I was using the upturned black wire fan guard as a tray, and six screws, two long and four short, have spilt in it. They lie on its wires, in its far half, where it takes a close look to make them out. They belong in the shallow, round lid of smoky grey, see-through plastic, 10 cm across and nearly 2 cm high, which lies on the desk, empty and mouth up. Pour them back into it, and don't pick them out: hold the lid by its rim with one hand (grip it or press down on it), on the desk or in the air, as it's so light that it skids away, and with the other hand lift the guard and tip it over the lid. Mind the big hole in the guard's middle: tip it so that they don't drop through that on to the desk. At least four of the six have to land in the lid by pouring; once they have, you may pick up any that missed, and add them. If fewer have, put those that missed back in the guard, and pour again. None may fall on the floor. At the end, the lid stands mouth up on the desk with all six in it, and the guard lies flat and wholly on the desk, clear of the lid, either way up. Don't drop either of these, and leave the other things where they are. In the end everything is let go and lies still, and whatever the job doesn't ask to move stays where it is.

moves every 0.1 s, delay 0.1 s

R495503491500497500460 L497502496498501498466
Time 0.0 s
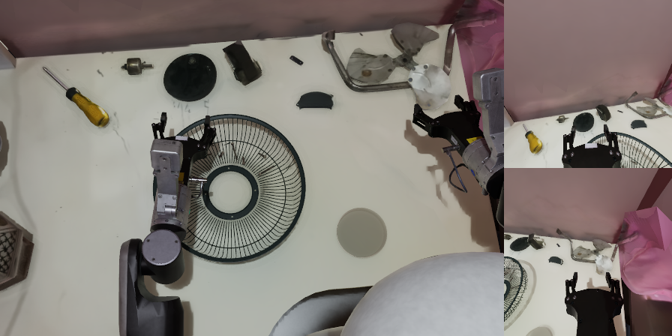C573 R590728347481558579597502522070e625720224 L478726340507527596600502492069e471718199

R490505482500494500460 L494504493496502496466
R486507472499492499470 L490506490495502496477
R483509468499490499489 L489507488494503495494
R483509468499490499500e527482477 L490507488494503495500
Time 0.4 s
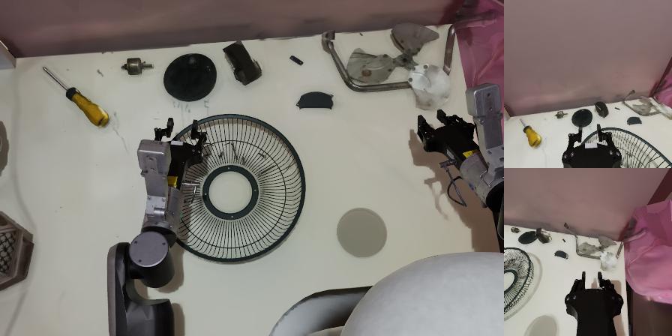C573 R585731338473558577595502532029e630717218 L475728337513533594599494488036e469718197

R484511468499490499500e529479479 L489507489494502495500
R484511467500489498500 L490508489494503495500
R484511468499490498500 L490507490494503495500
R483511467499490499500 L489509489493502495500
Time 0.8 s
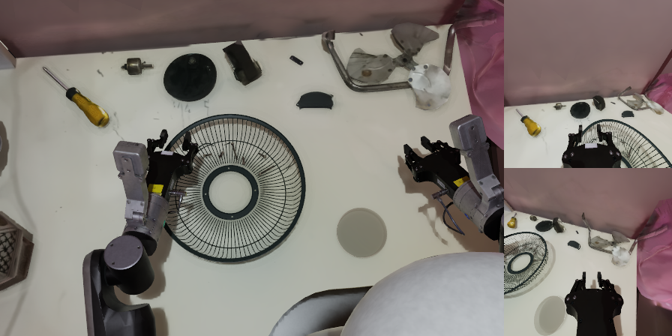C573 R579735326464559572590501544028e640710210 L472731333520539590598485484036e466716196

R482511467499489500500 L489509489493502495500
R484513467499489499500 L490509490494503495500
R484513468499489499500 L490509491494503495500
R482513467498488499500 L490510490493503495500
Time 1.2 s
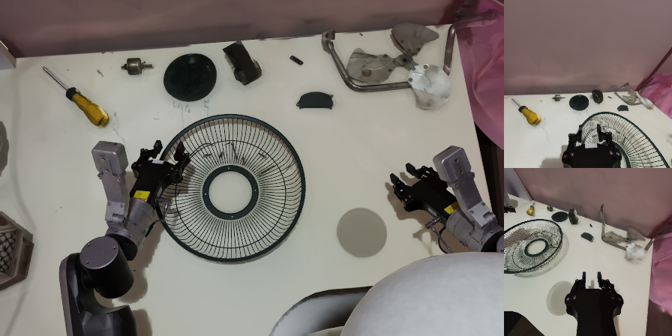C573 R572740314454559566582500557028e646702204 L469734329528545585595475482036e462715196

R483512469499488499500 L491509491494502495500
R484512469499488499500 L491509492494502495500
R483515467499487499500 L491510491494503495500
R484514470499488499500 L491508492494503495500
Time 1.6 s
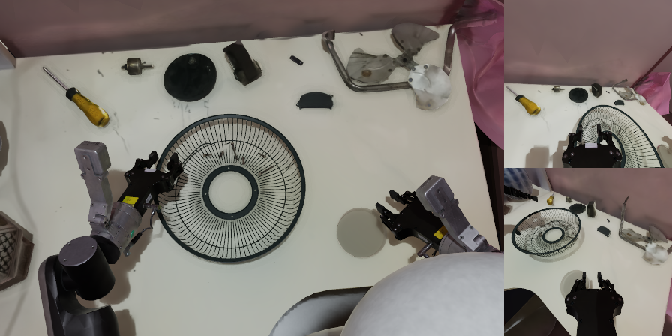C573 R566744302444560557571500570028e651695203 L466738325535550579592466481036e458714196

R486517470498488499500 L491509492494503495500
R488519471498488498500 L492509493494503495500
R491520474498489498500 L492508493494502495500
R495514483499493499500 L495504496497501497500
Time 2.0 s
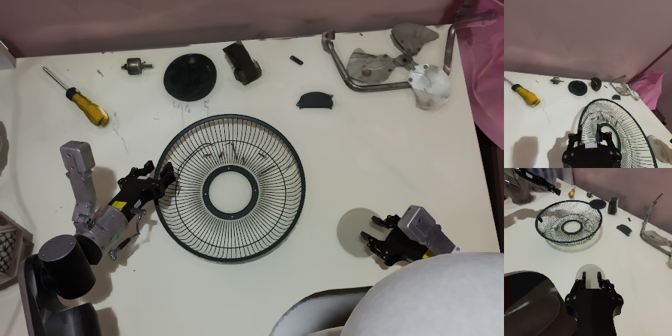C573 R559750291436561546558500581028e655691204 L464742322542553573588457480036e454712197

R497512488499495499500 L495504497497501498500
R496512487499494499500 L496505497497502498500e487493501
R496511488499494499500 L496504498497501498500e486492501
R498510491499496499500 L497505497497501499500
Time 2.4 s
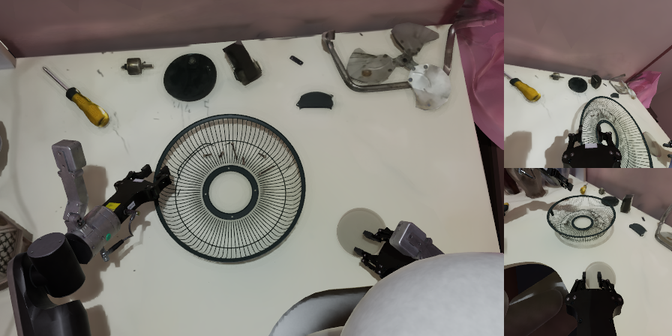C573 R557753286432562540551500586028e656690206 L462743321545554571586454480036e451710198

R499508494499497499500 L498505496498501499500
R499508494499497499500 L499504497498501498500
R499507495500497499500 L499503498
R499507494500497499500 L498503498498501499500
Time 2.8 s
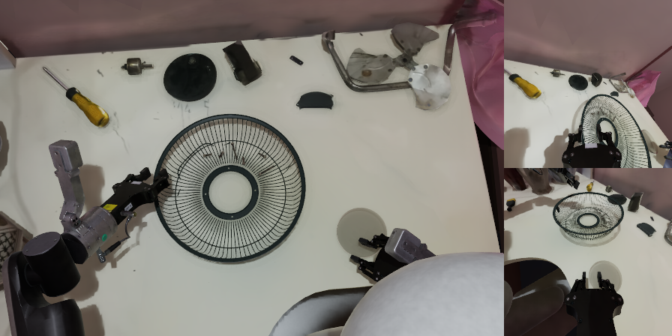C573 R556755284431562537548500588028e657690207 L462745320547555569585451481036e448709198

R499507494499497499500 L499503498e490493500
R500506496 L499502499e490493500
R502505500 L499502498
R503504500
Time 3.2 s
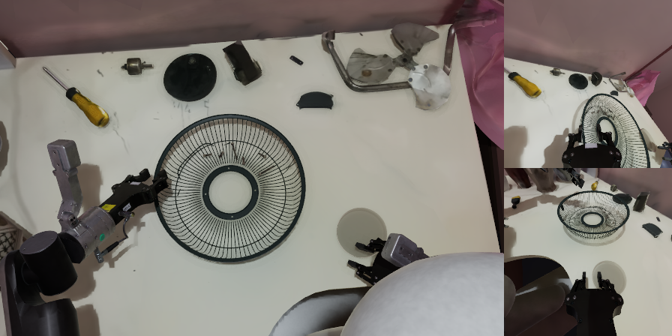C573 R555756282430563535545500589028e657690208 L461745320548555568585451480036e446707198

R502503500
R502503500
R502503500
R502503500
hold
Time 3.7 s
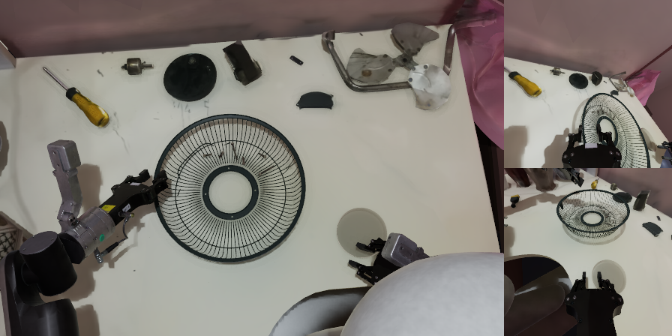C573 R555756283431563535545500589028e657690208 L461745319548556568585451481036e446707198

hold
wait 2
R498503501 L502504503
R497506502 L503508506
R495511504 L504515509
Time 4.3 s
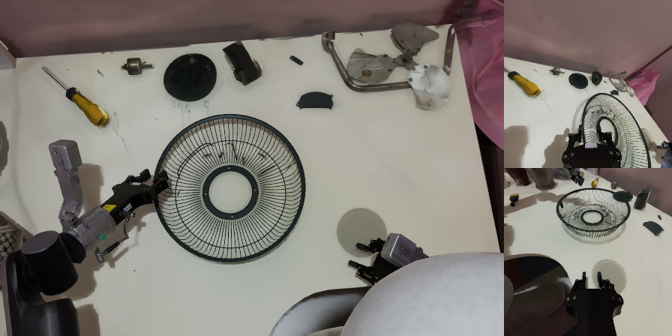C573 R555758283431563535545500589028e656692208 L462747320548556568585451480036e446708199

R493515506 L506520510
R493513505 L506518508
R495508504 L504513505
R496507503 L502511504
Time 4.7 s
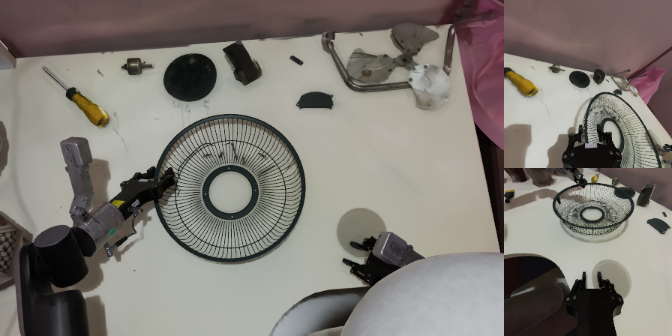C573 R553763284431563535545500589028e654696209 L464753323548556568585451480036e446709202

R496507503 L503511504
R497504502501500500472 L503507502500500499464
R498501501501500500472 L502502501500500499464
R499500500500500501483 L500500500500500499476
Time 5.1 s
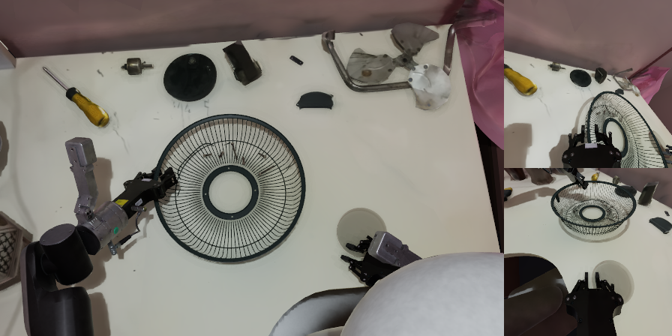C573 R552765285431563535545500589002e653697210 L464756324548556568585451481012e447710203

L501500500500500499489
L500500500500500499491
L500500501500500499491
L500500501500500500491
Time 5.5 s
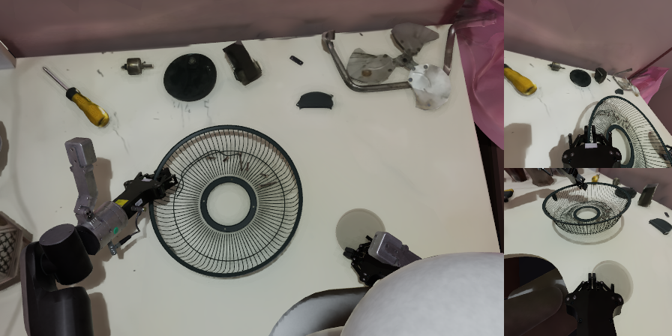C573 R552765285430562535545500589002e652697210 L464756324548555568584450480010e447710203

R501499500 L500495500
R501498500 L501490500
R501498500 L501490501
R500497499 L500490501
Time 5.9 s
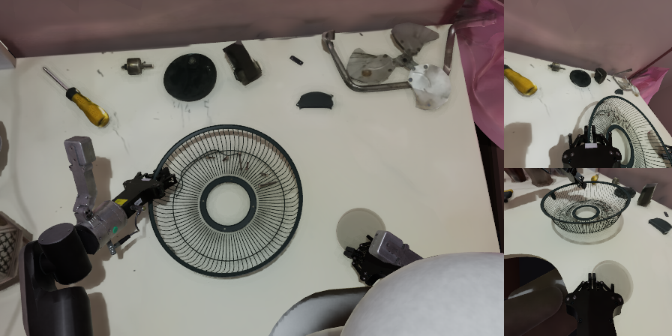C573 R552765285430563535545500589002e652697210 L464754324548556568585450481010e447710203

R499496499 L500491500
R499495499 L500489501
R498494499 L500490501
R498494498 L500490501e493495499
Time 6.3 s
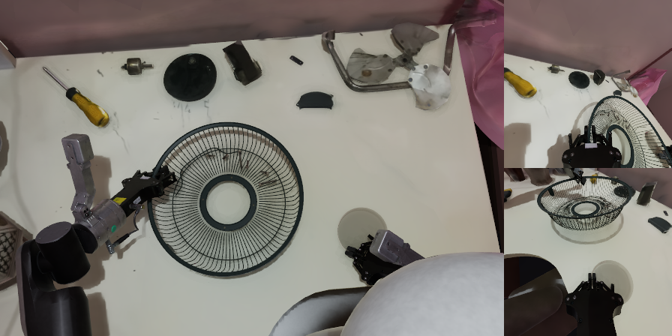C573 R553765285431563535545500589002e653697210 L464751324548556568585450481010e446709202

R497494499 L500492500e493495499
R497494499 L501496500
R497494499 L501497500
R497494499 L501497500
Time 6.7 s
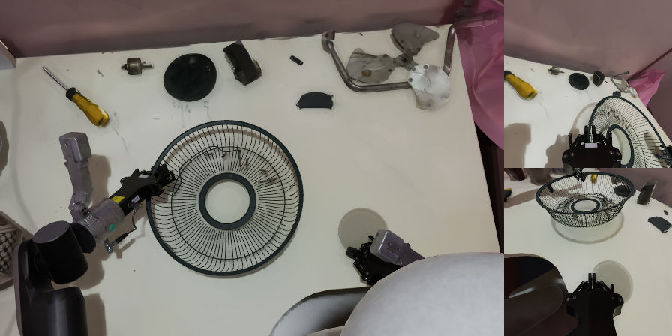C573 R553764285431563535545501589002e653697210 L464750324548556568585450481010e445709202

R497495500 L501498500
R498497501 L501498501
R499498501 L500498501
R499498501 L500498500
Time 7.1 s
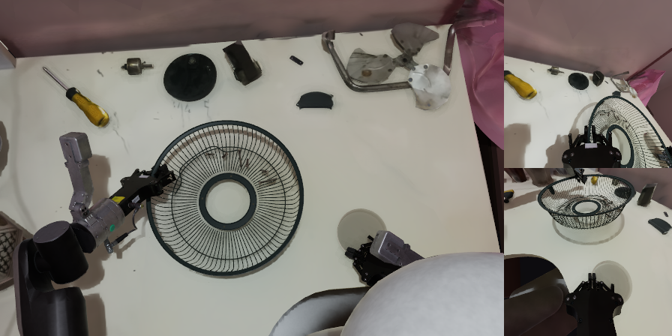C573 R552764285430563535545501589001e653697209 L464749324548556568585450481010e445709202

hold
hold
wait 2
R499499503 L501497504496502501491
R499499506500498500499 L502495507493503502491
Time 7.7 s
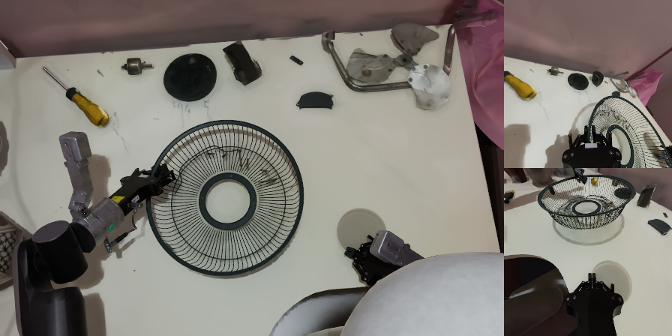C573 R552763285430563535545500589001e653697210 L465749324549558565584450481010e444708205

R498499510500497500499 L505485519492506507491
R500501514500497499499 L508479525490509510491
R502505509 L505481521496507507491e478487535
R502505509 L505480520501505508491e480484526
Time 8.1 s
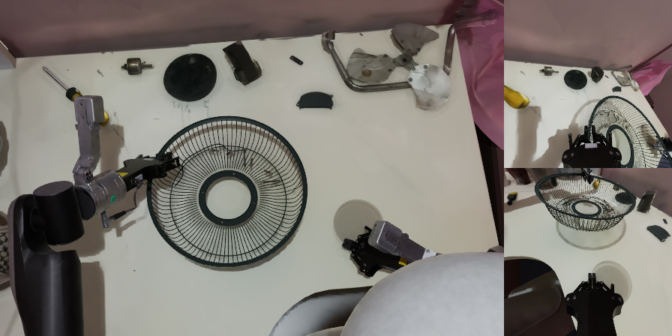C573 R551761290429562533541499591001e652699214 L467742331549568555587455478010e439707218

R501506508499499499499 L507483519500506511491
R501505509499498499499 L511476523501508510491
R501505510 L513477525504509509491
R502505512499498499499 L514479526506511508491
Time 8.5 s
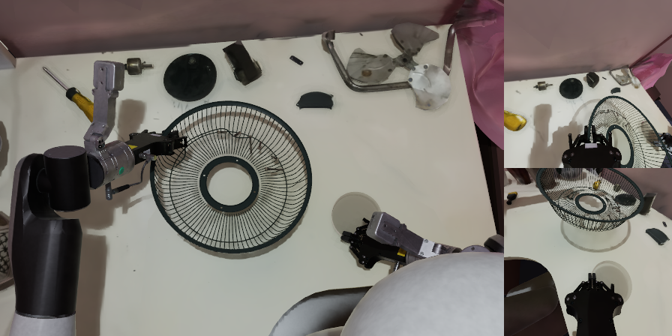C573 R550760293428562531539499592001e652701217 L471735339544574551589468469010e432700229

R502505510 L513483522505510506491e484475527
R502505512 L513483522506510506491e485473526
R501506511499499499499 L514482523507511507491
R501506510 L514483520507509505491
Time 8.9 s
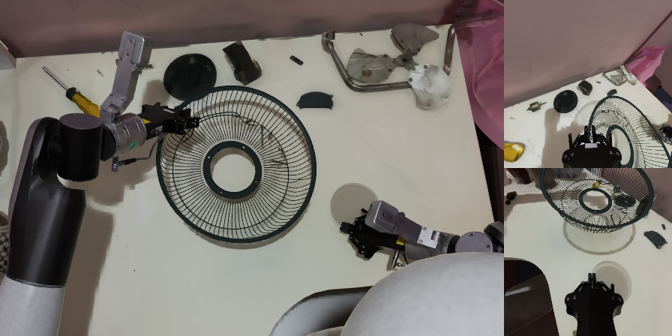C573 R550760297427562529537499593001e651703221 L479729347547573549585478452010e428692240

R501506511499499499499 L516482520508508505491
R501506511499498500499 L520482520509510506491e497483521
R502505510 L519484516508509504491e497484517
R502506511499499499499 L516484515509509504491
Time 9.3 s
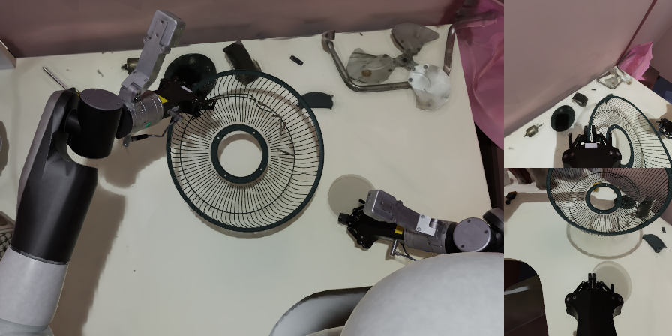C573 R549760302426562528534499594001e649705225 L487722354549571551579489440010e427687248

R500506512 L520483517511510505491
R501505511499499499499 L518485513508508503491
R501506510 L521485511508508503491
R502507512499498499499 L524483513511509504491
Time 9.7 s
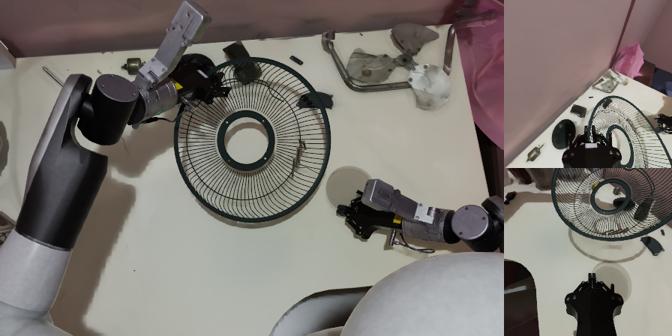C573 R549760306426562526532499595001e648706229 L493716359552567554571501430010e428684253

R501506510 L521486510509508502491
R501505512 L522485508509508503491
R501507512499499499499 L526483509512509504491
R502507510 L523485506509507502491
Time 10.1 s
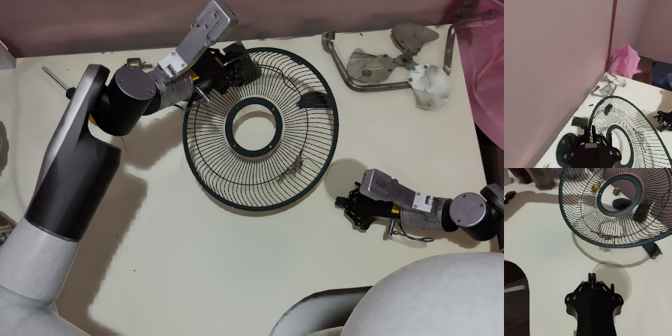C573 R548761310425562524530500595001e646707233 L503710362556561556561515423010e430683256

R501506511499498499499 L523487505509507503491
R500507511 L528485506512509504491
R502506511 L525487503509508502491
R501507510499498500499 L524488501510507503491
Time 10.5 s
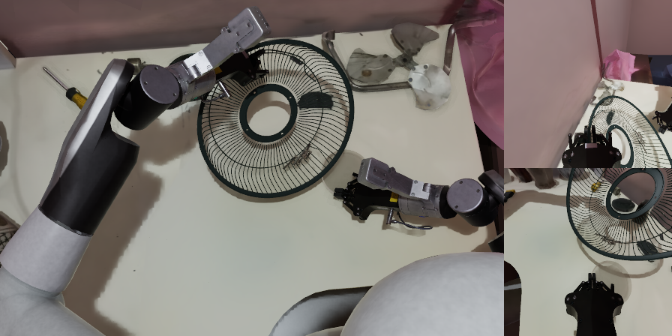C573 R548761314425563522528499596001e645708237 L512705363560556557552527419010e432683260

R501508511499497500499 L529485502513508505491
R502507511 L526487500510507503491
R501508509499499499499 L525488499510506503491
R501510509499498499499 L529488499513507505491
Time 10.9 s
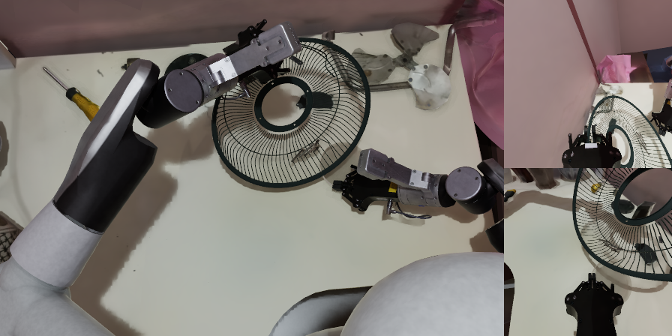C573 R547762318424562519524500597001e643709241 L521701364562551560543542420010e434683263

R501508508 L528488497510506503491
R502508506499498499499 L527489496510505504491
R502509504 L530489496513506506491
R503509505499499499499 L530490494510506504491
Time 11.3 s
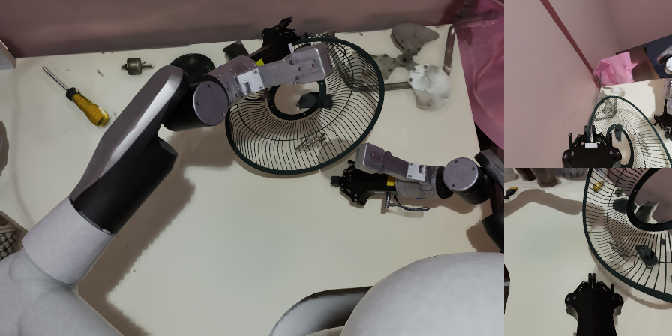C573 R547763320424562517521499598001e641710244 L533697361564546562532557424010e436683265

R502507502 L529491493510504505491
R503507500 L529492493512503506491
R503507499 L531492490511504505491
R503507499 L518495495506502503491
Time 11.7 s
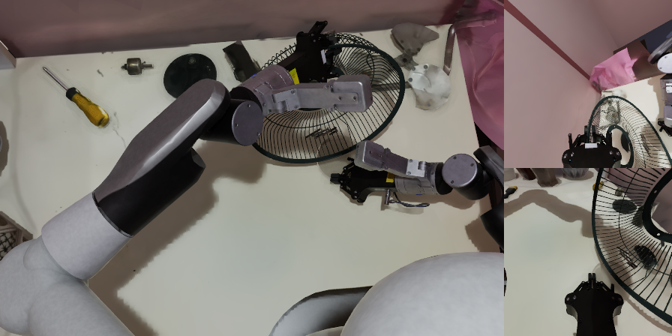C573 R546763321423562516520499598001e641710245 L543695358564542564524569432010e439684269

R503507499 L514495496505501503491
R503506499 L514496497506500503491
R503505499 L517496495506501503491e510505505
R502504499 L514496496505500502491
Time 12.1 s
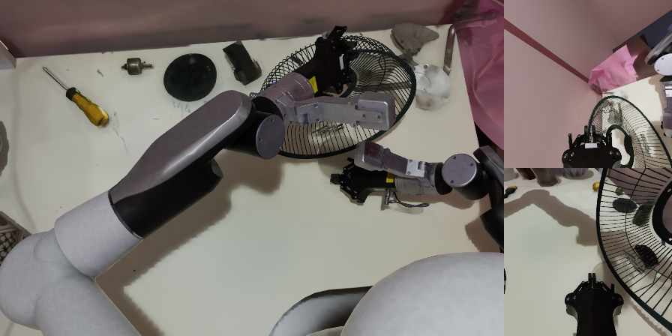C573 R547764321423562516520500598001e641710245 L548694356563540567520574436010e442684271

R502503499 L511497497504500501491
R501503499 L509497498504500502491
R501502499 L508498498503500502491
R501502499 L509496498504500501491
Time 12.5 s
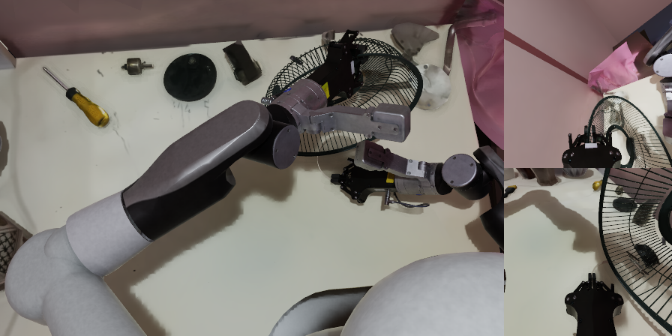C573 R547764321424563516520500598001e641710245 L552694355562540568518577439010e444685272

R501502499 L509496498504500501491
L507497499503500501491
L504497500
L501496501
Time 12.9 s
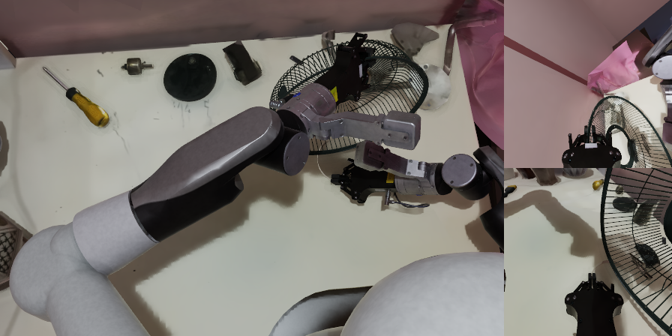C573 R547764321424563516521500598001e641710245 L554694354562539569517579441010e445685273

L501497502
L500497502
L500497502
L500498501
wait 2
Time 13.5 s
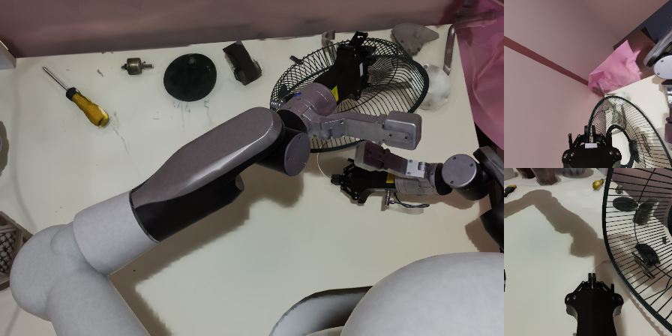C573 R547765321424563516521500598001e641710245 L554693354561538569517579442010e445685273

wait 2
L501499496502500501491
L502498491503500501491
L503498484506500501491
L502500480508499502491
L503502480506500502491
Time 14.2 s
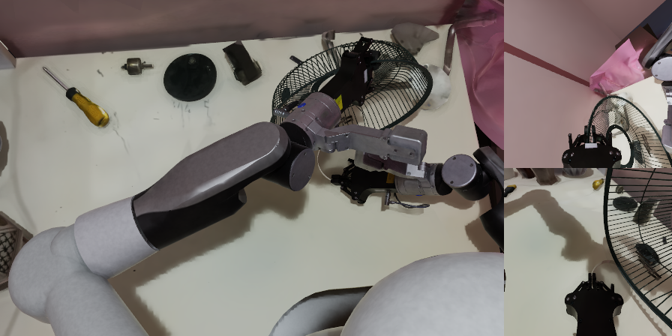C573 R547765321424563516521500598002e641710245 L555691349560532573516585449010e445686272

L503502483505500502491
L501501487505500502491
L502502487504500502491
L501501488504500501491
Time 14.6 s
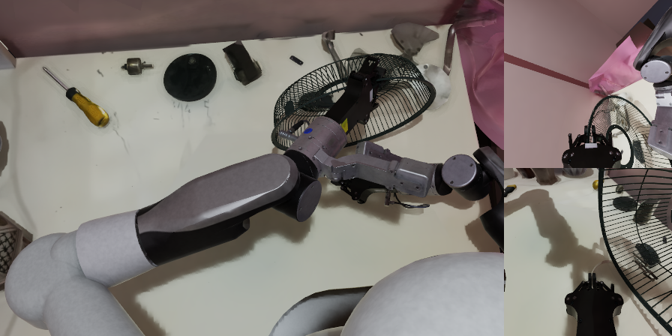C573 R547765321424563516521500598002e641710245 L557691343560528575514589456010e444687270

L502501488504500501491
L501502488504500501491
L501503488504500502491
L501503487504500502491
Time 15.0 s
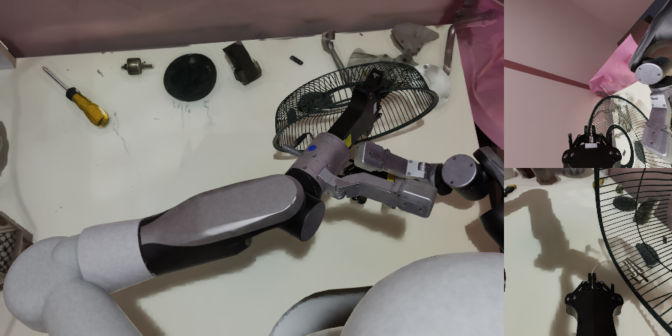C573 R547765321424563516521500598002e641710245 L558691338560524577512592462010e444688269

L502502488505500501491
L502503489504500501491
L501504490503499501491
L500502492503499501491
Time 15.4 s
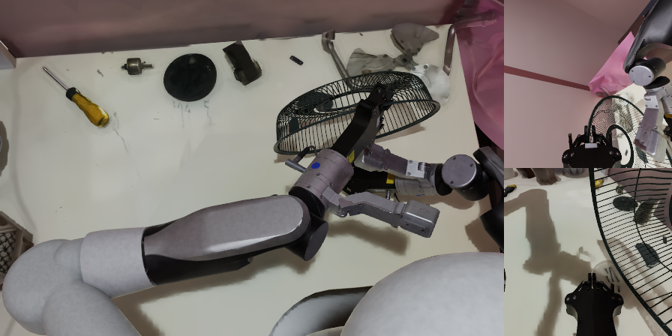C573 R547765321424563516521500598002e641710245 L559691334559519579511594468010e444689268

L502503492
L502502492502500501491
L502502492503500501491e501507494
L501502494e501508494
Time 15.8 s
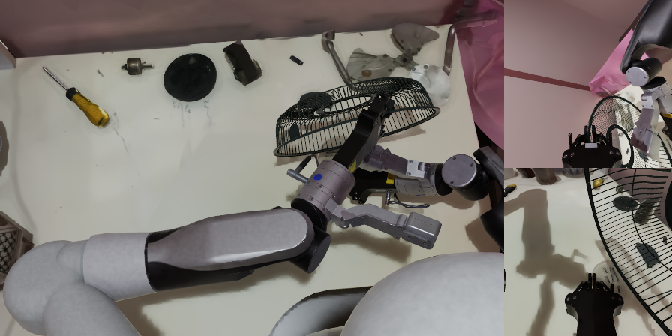C573 R547765321424563516521500598002e641710245 L559691331558517579510596473010e444690268

L500503497
L500500499
hold
hold
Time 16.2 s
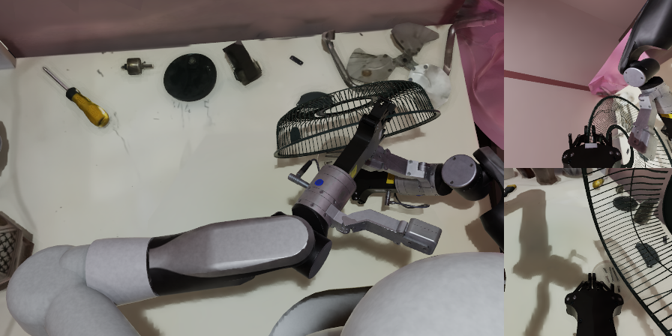C573 R547765321424563516521500598002e641710245 L559692331558517579510596472010e444692266

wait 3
L493498508497499497491
L486496516495498495491
L476497524492495493491
L471498526490494492491
L474498522492495493491
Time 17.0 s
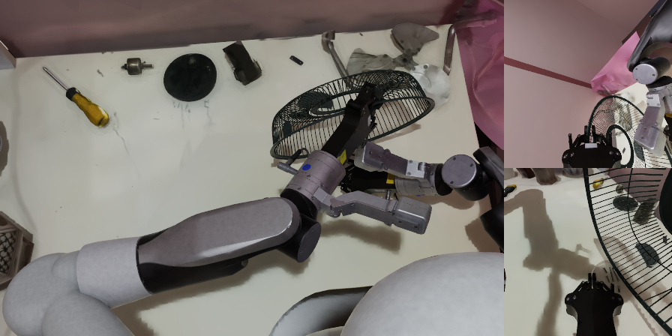C573 R547765321424563516521500598002e641710245 L553690338557520580521590462010e442692263

L472499521492494493491
L470502520489494491491
L474502517492495493491
L473504515492495493491
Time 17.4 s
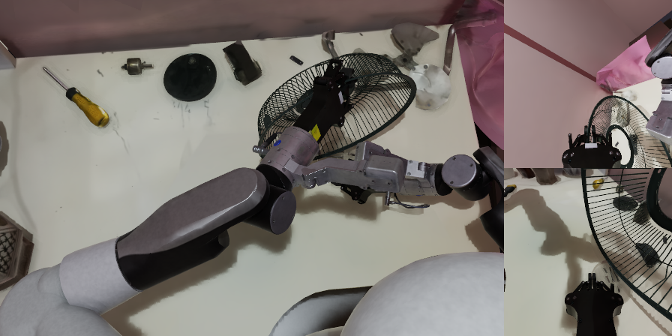C573 R547765321424563516521500598002e641710245 L542690345553524581533582454010e438693259

L469506514489495491491
L473505512492495494491
L472506510492495494491
L469510509489495491491
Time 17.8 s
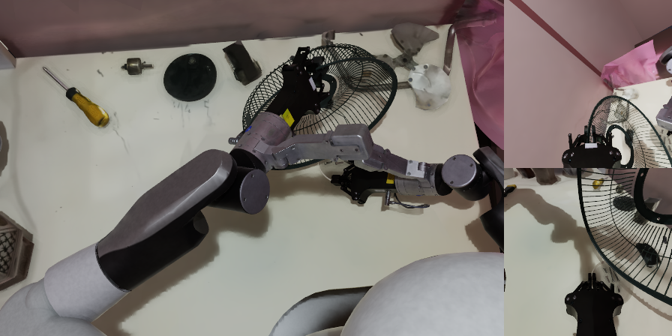C573 R547765321424563516521500598002e641710245 L533692349552529580544571445010e436694254

L473508509492495493491e496506486
L474510506491495493491e497506485
L471514504489495491491
L473512504492495493491
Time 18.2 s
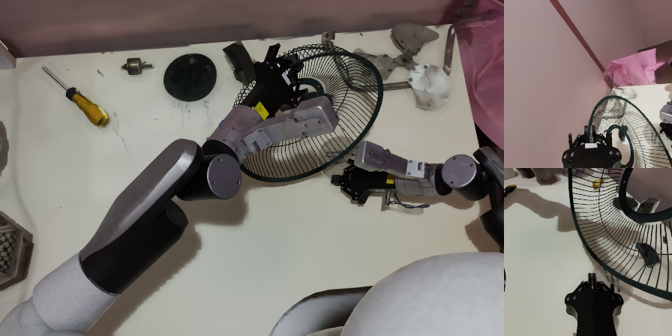C573 R547765321424563516521500598002e641710245 L521695352550535579556557440010e434696248

L473514502492495493491
L471516500489495491491
L473515501491495494491
L475515499491495494491
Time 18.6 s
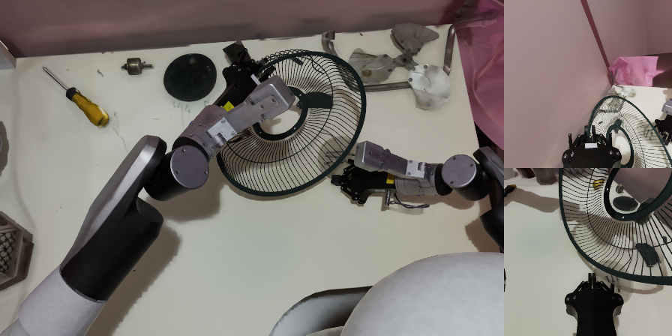C573 R547765321424563516521500598002e641710245 L511700353548539578565543438010e432696242

L472520496489495491491
L474518497491495493491
L476519496492495493491
L475522494490495491491
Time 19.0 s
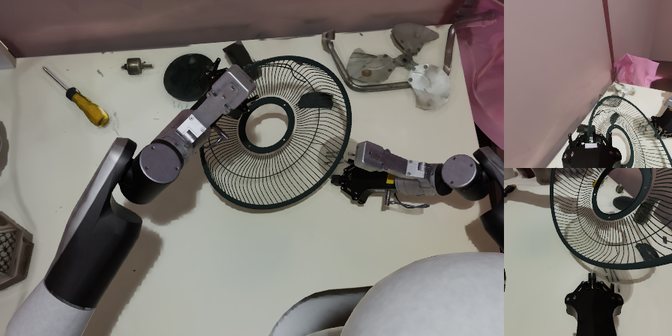C573 R547765321424563516521500598002e641710245 L502707351548544576573527438010e430696236

L476521495491496493491
L477521493491496493491
L476523491490495491491
L478522492491495493491
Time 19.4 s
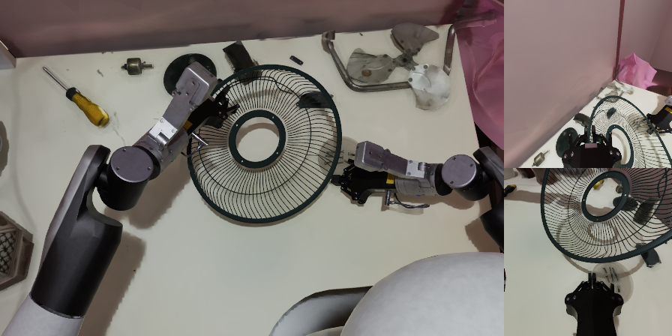C573 R547765321424563516521500598002e641710245 L492715349549548573580510440010e429696230

L479523492491495493491
L479526490489495491491
L480524491491496493491
L482524490491496493491
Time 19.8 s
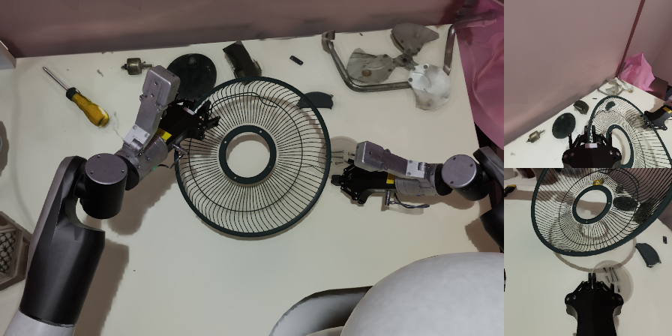C573 R547765321424563516521500598002e641710245 L484725346549553570584495445010e428697225

L481527488490495491491e504505488
L483526489491495492491e504505489
L486527489490495491491
L486529488489495491491
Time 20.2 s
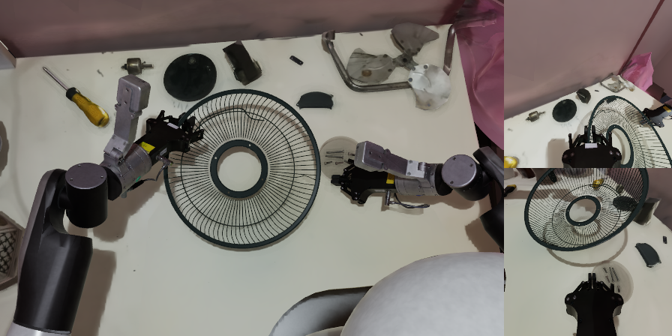C573 R547765321424563516521500598002e641710245 L478735342550556566585479453010e429698221

L487526490491496492491
L490525490492496492491
L491524491492496492491
L492523491492496493491
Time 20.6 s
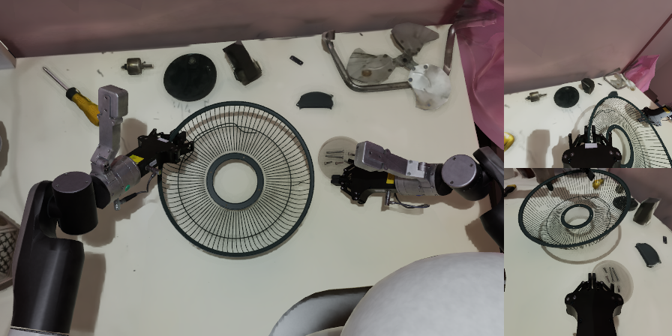C573 R547765321424563516521500598002e641710245 L472745338552559562585464462010e430699219

L495516493494497494491
L497513495496498496491
L497512496498499497491
L498511496498500497491
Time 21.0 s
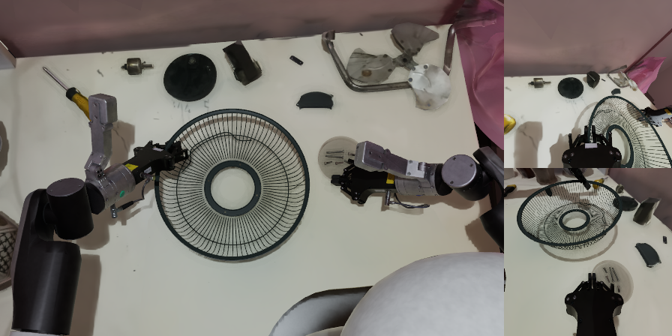C573 R547765321424563516521500598002e641710245 L470751336553560560585458467010e431699218

L499510497
L499507498
L500506499499499498491
L500507498
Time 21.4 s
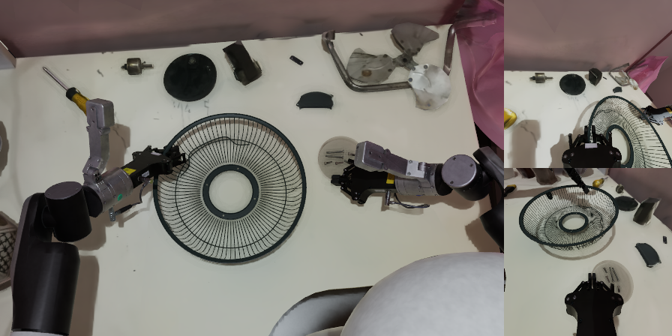C573 R547765321424563516521500598002e641710245 L469754335554560559584457468010e431700218

L500507497
L501504498
L501504498
L501503498
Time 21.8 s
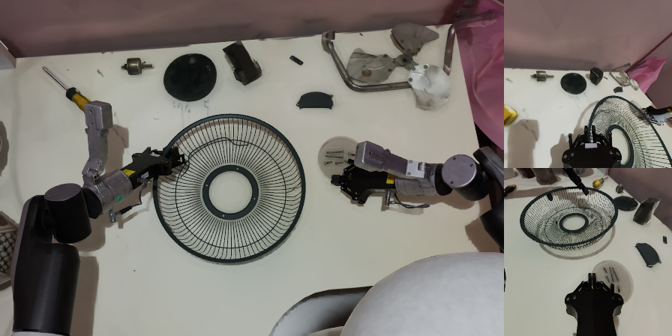C573 R547765321424563516521500598002e641710245 L468755335554559560584456468010e431700218

L501503498
L501503498
L501503498
L501502499
L501502499
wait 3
R500500500500500500519 L500501499499500500523
R500500500500500500519 L500501499499500500523
R500499501500500500515 L500500500500500500519
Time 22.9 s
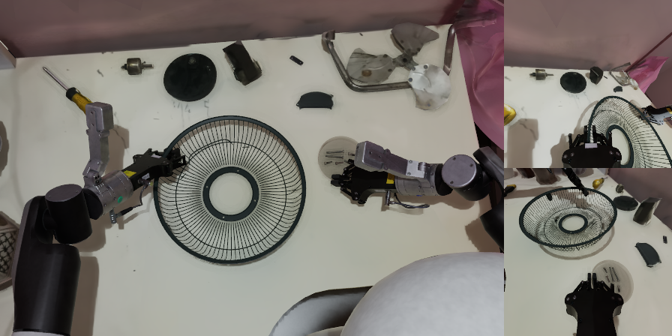C573 R547765321424563516521500598016e641710245 L469756334554560559584455469027e431700218

hold
hold
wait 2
R502491500 L496493497
R504483499 L493487493
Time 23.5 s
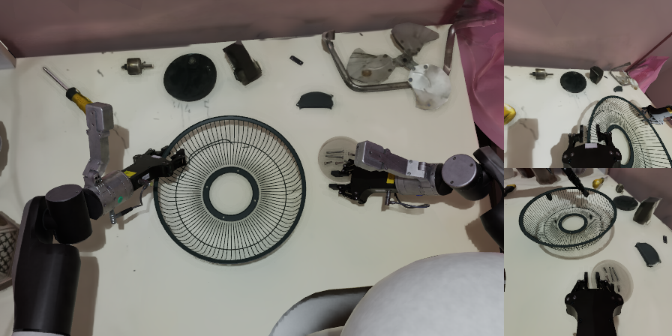C573 R548765321425564516521501598019e642709245 L469756334555559559583455469031e431699217

R509468498 L487475488
R514460495 L486468485
R523460495 L486463488
R527464493 L490462490
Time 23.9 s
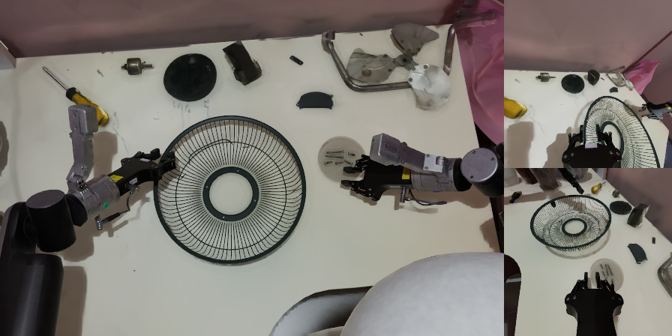C573 R555752320424563516521501598019e647705243 L464744329555559559583454469031e427694213

R517479495 L494476495
R504492496 L497492498
R497497496
R496496497
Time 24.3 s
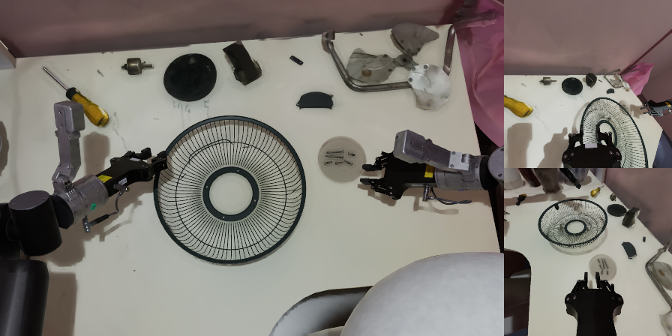C573 R560748319425564516522501598019e652701241 L463739328554560559583455469031e426691210

R496496498
R496496498
R498497499
R499498500
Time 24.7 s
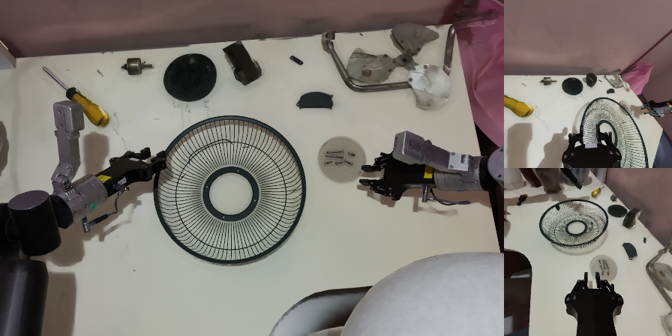C573 R559747319424563516521501598019e652701241 L462738328554560559584455469031e426691210

hold
hold
hold
hold
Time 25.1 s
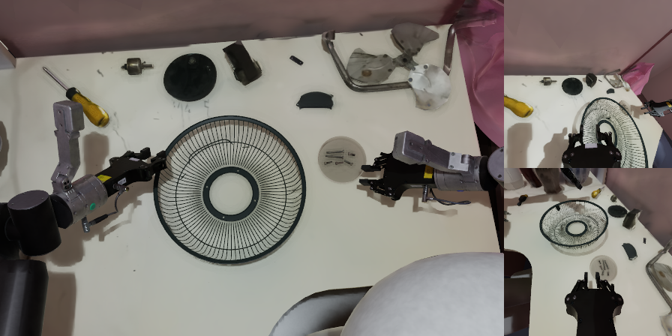C573 R559747319424563516521500598019e652701241 L462738328554560559584455469031e425691210

hold
hold
hold
hold
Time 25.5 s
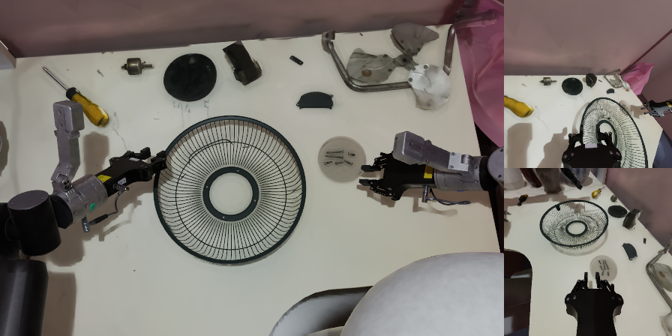C573 R559747318424563516521500598019e652701241 L463738328554560559584455469031e425691210

hold
hold
hold
hold
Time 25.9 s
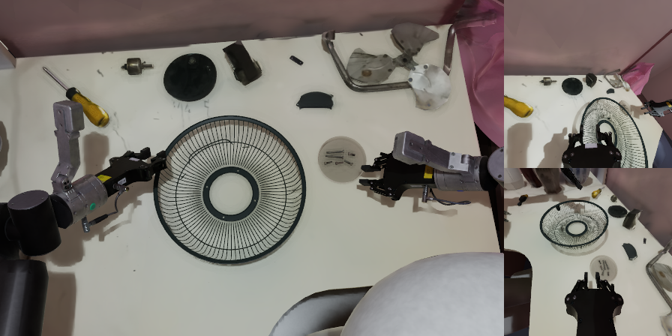C573 R559747318424563516521501598019e652701241 L463738328554560559584455469031e425691210

done
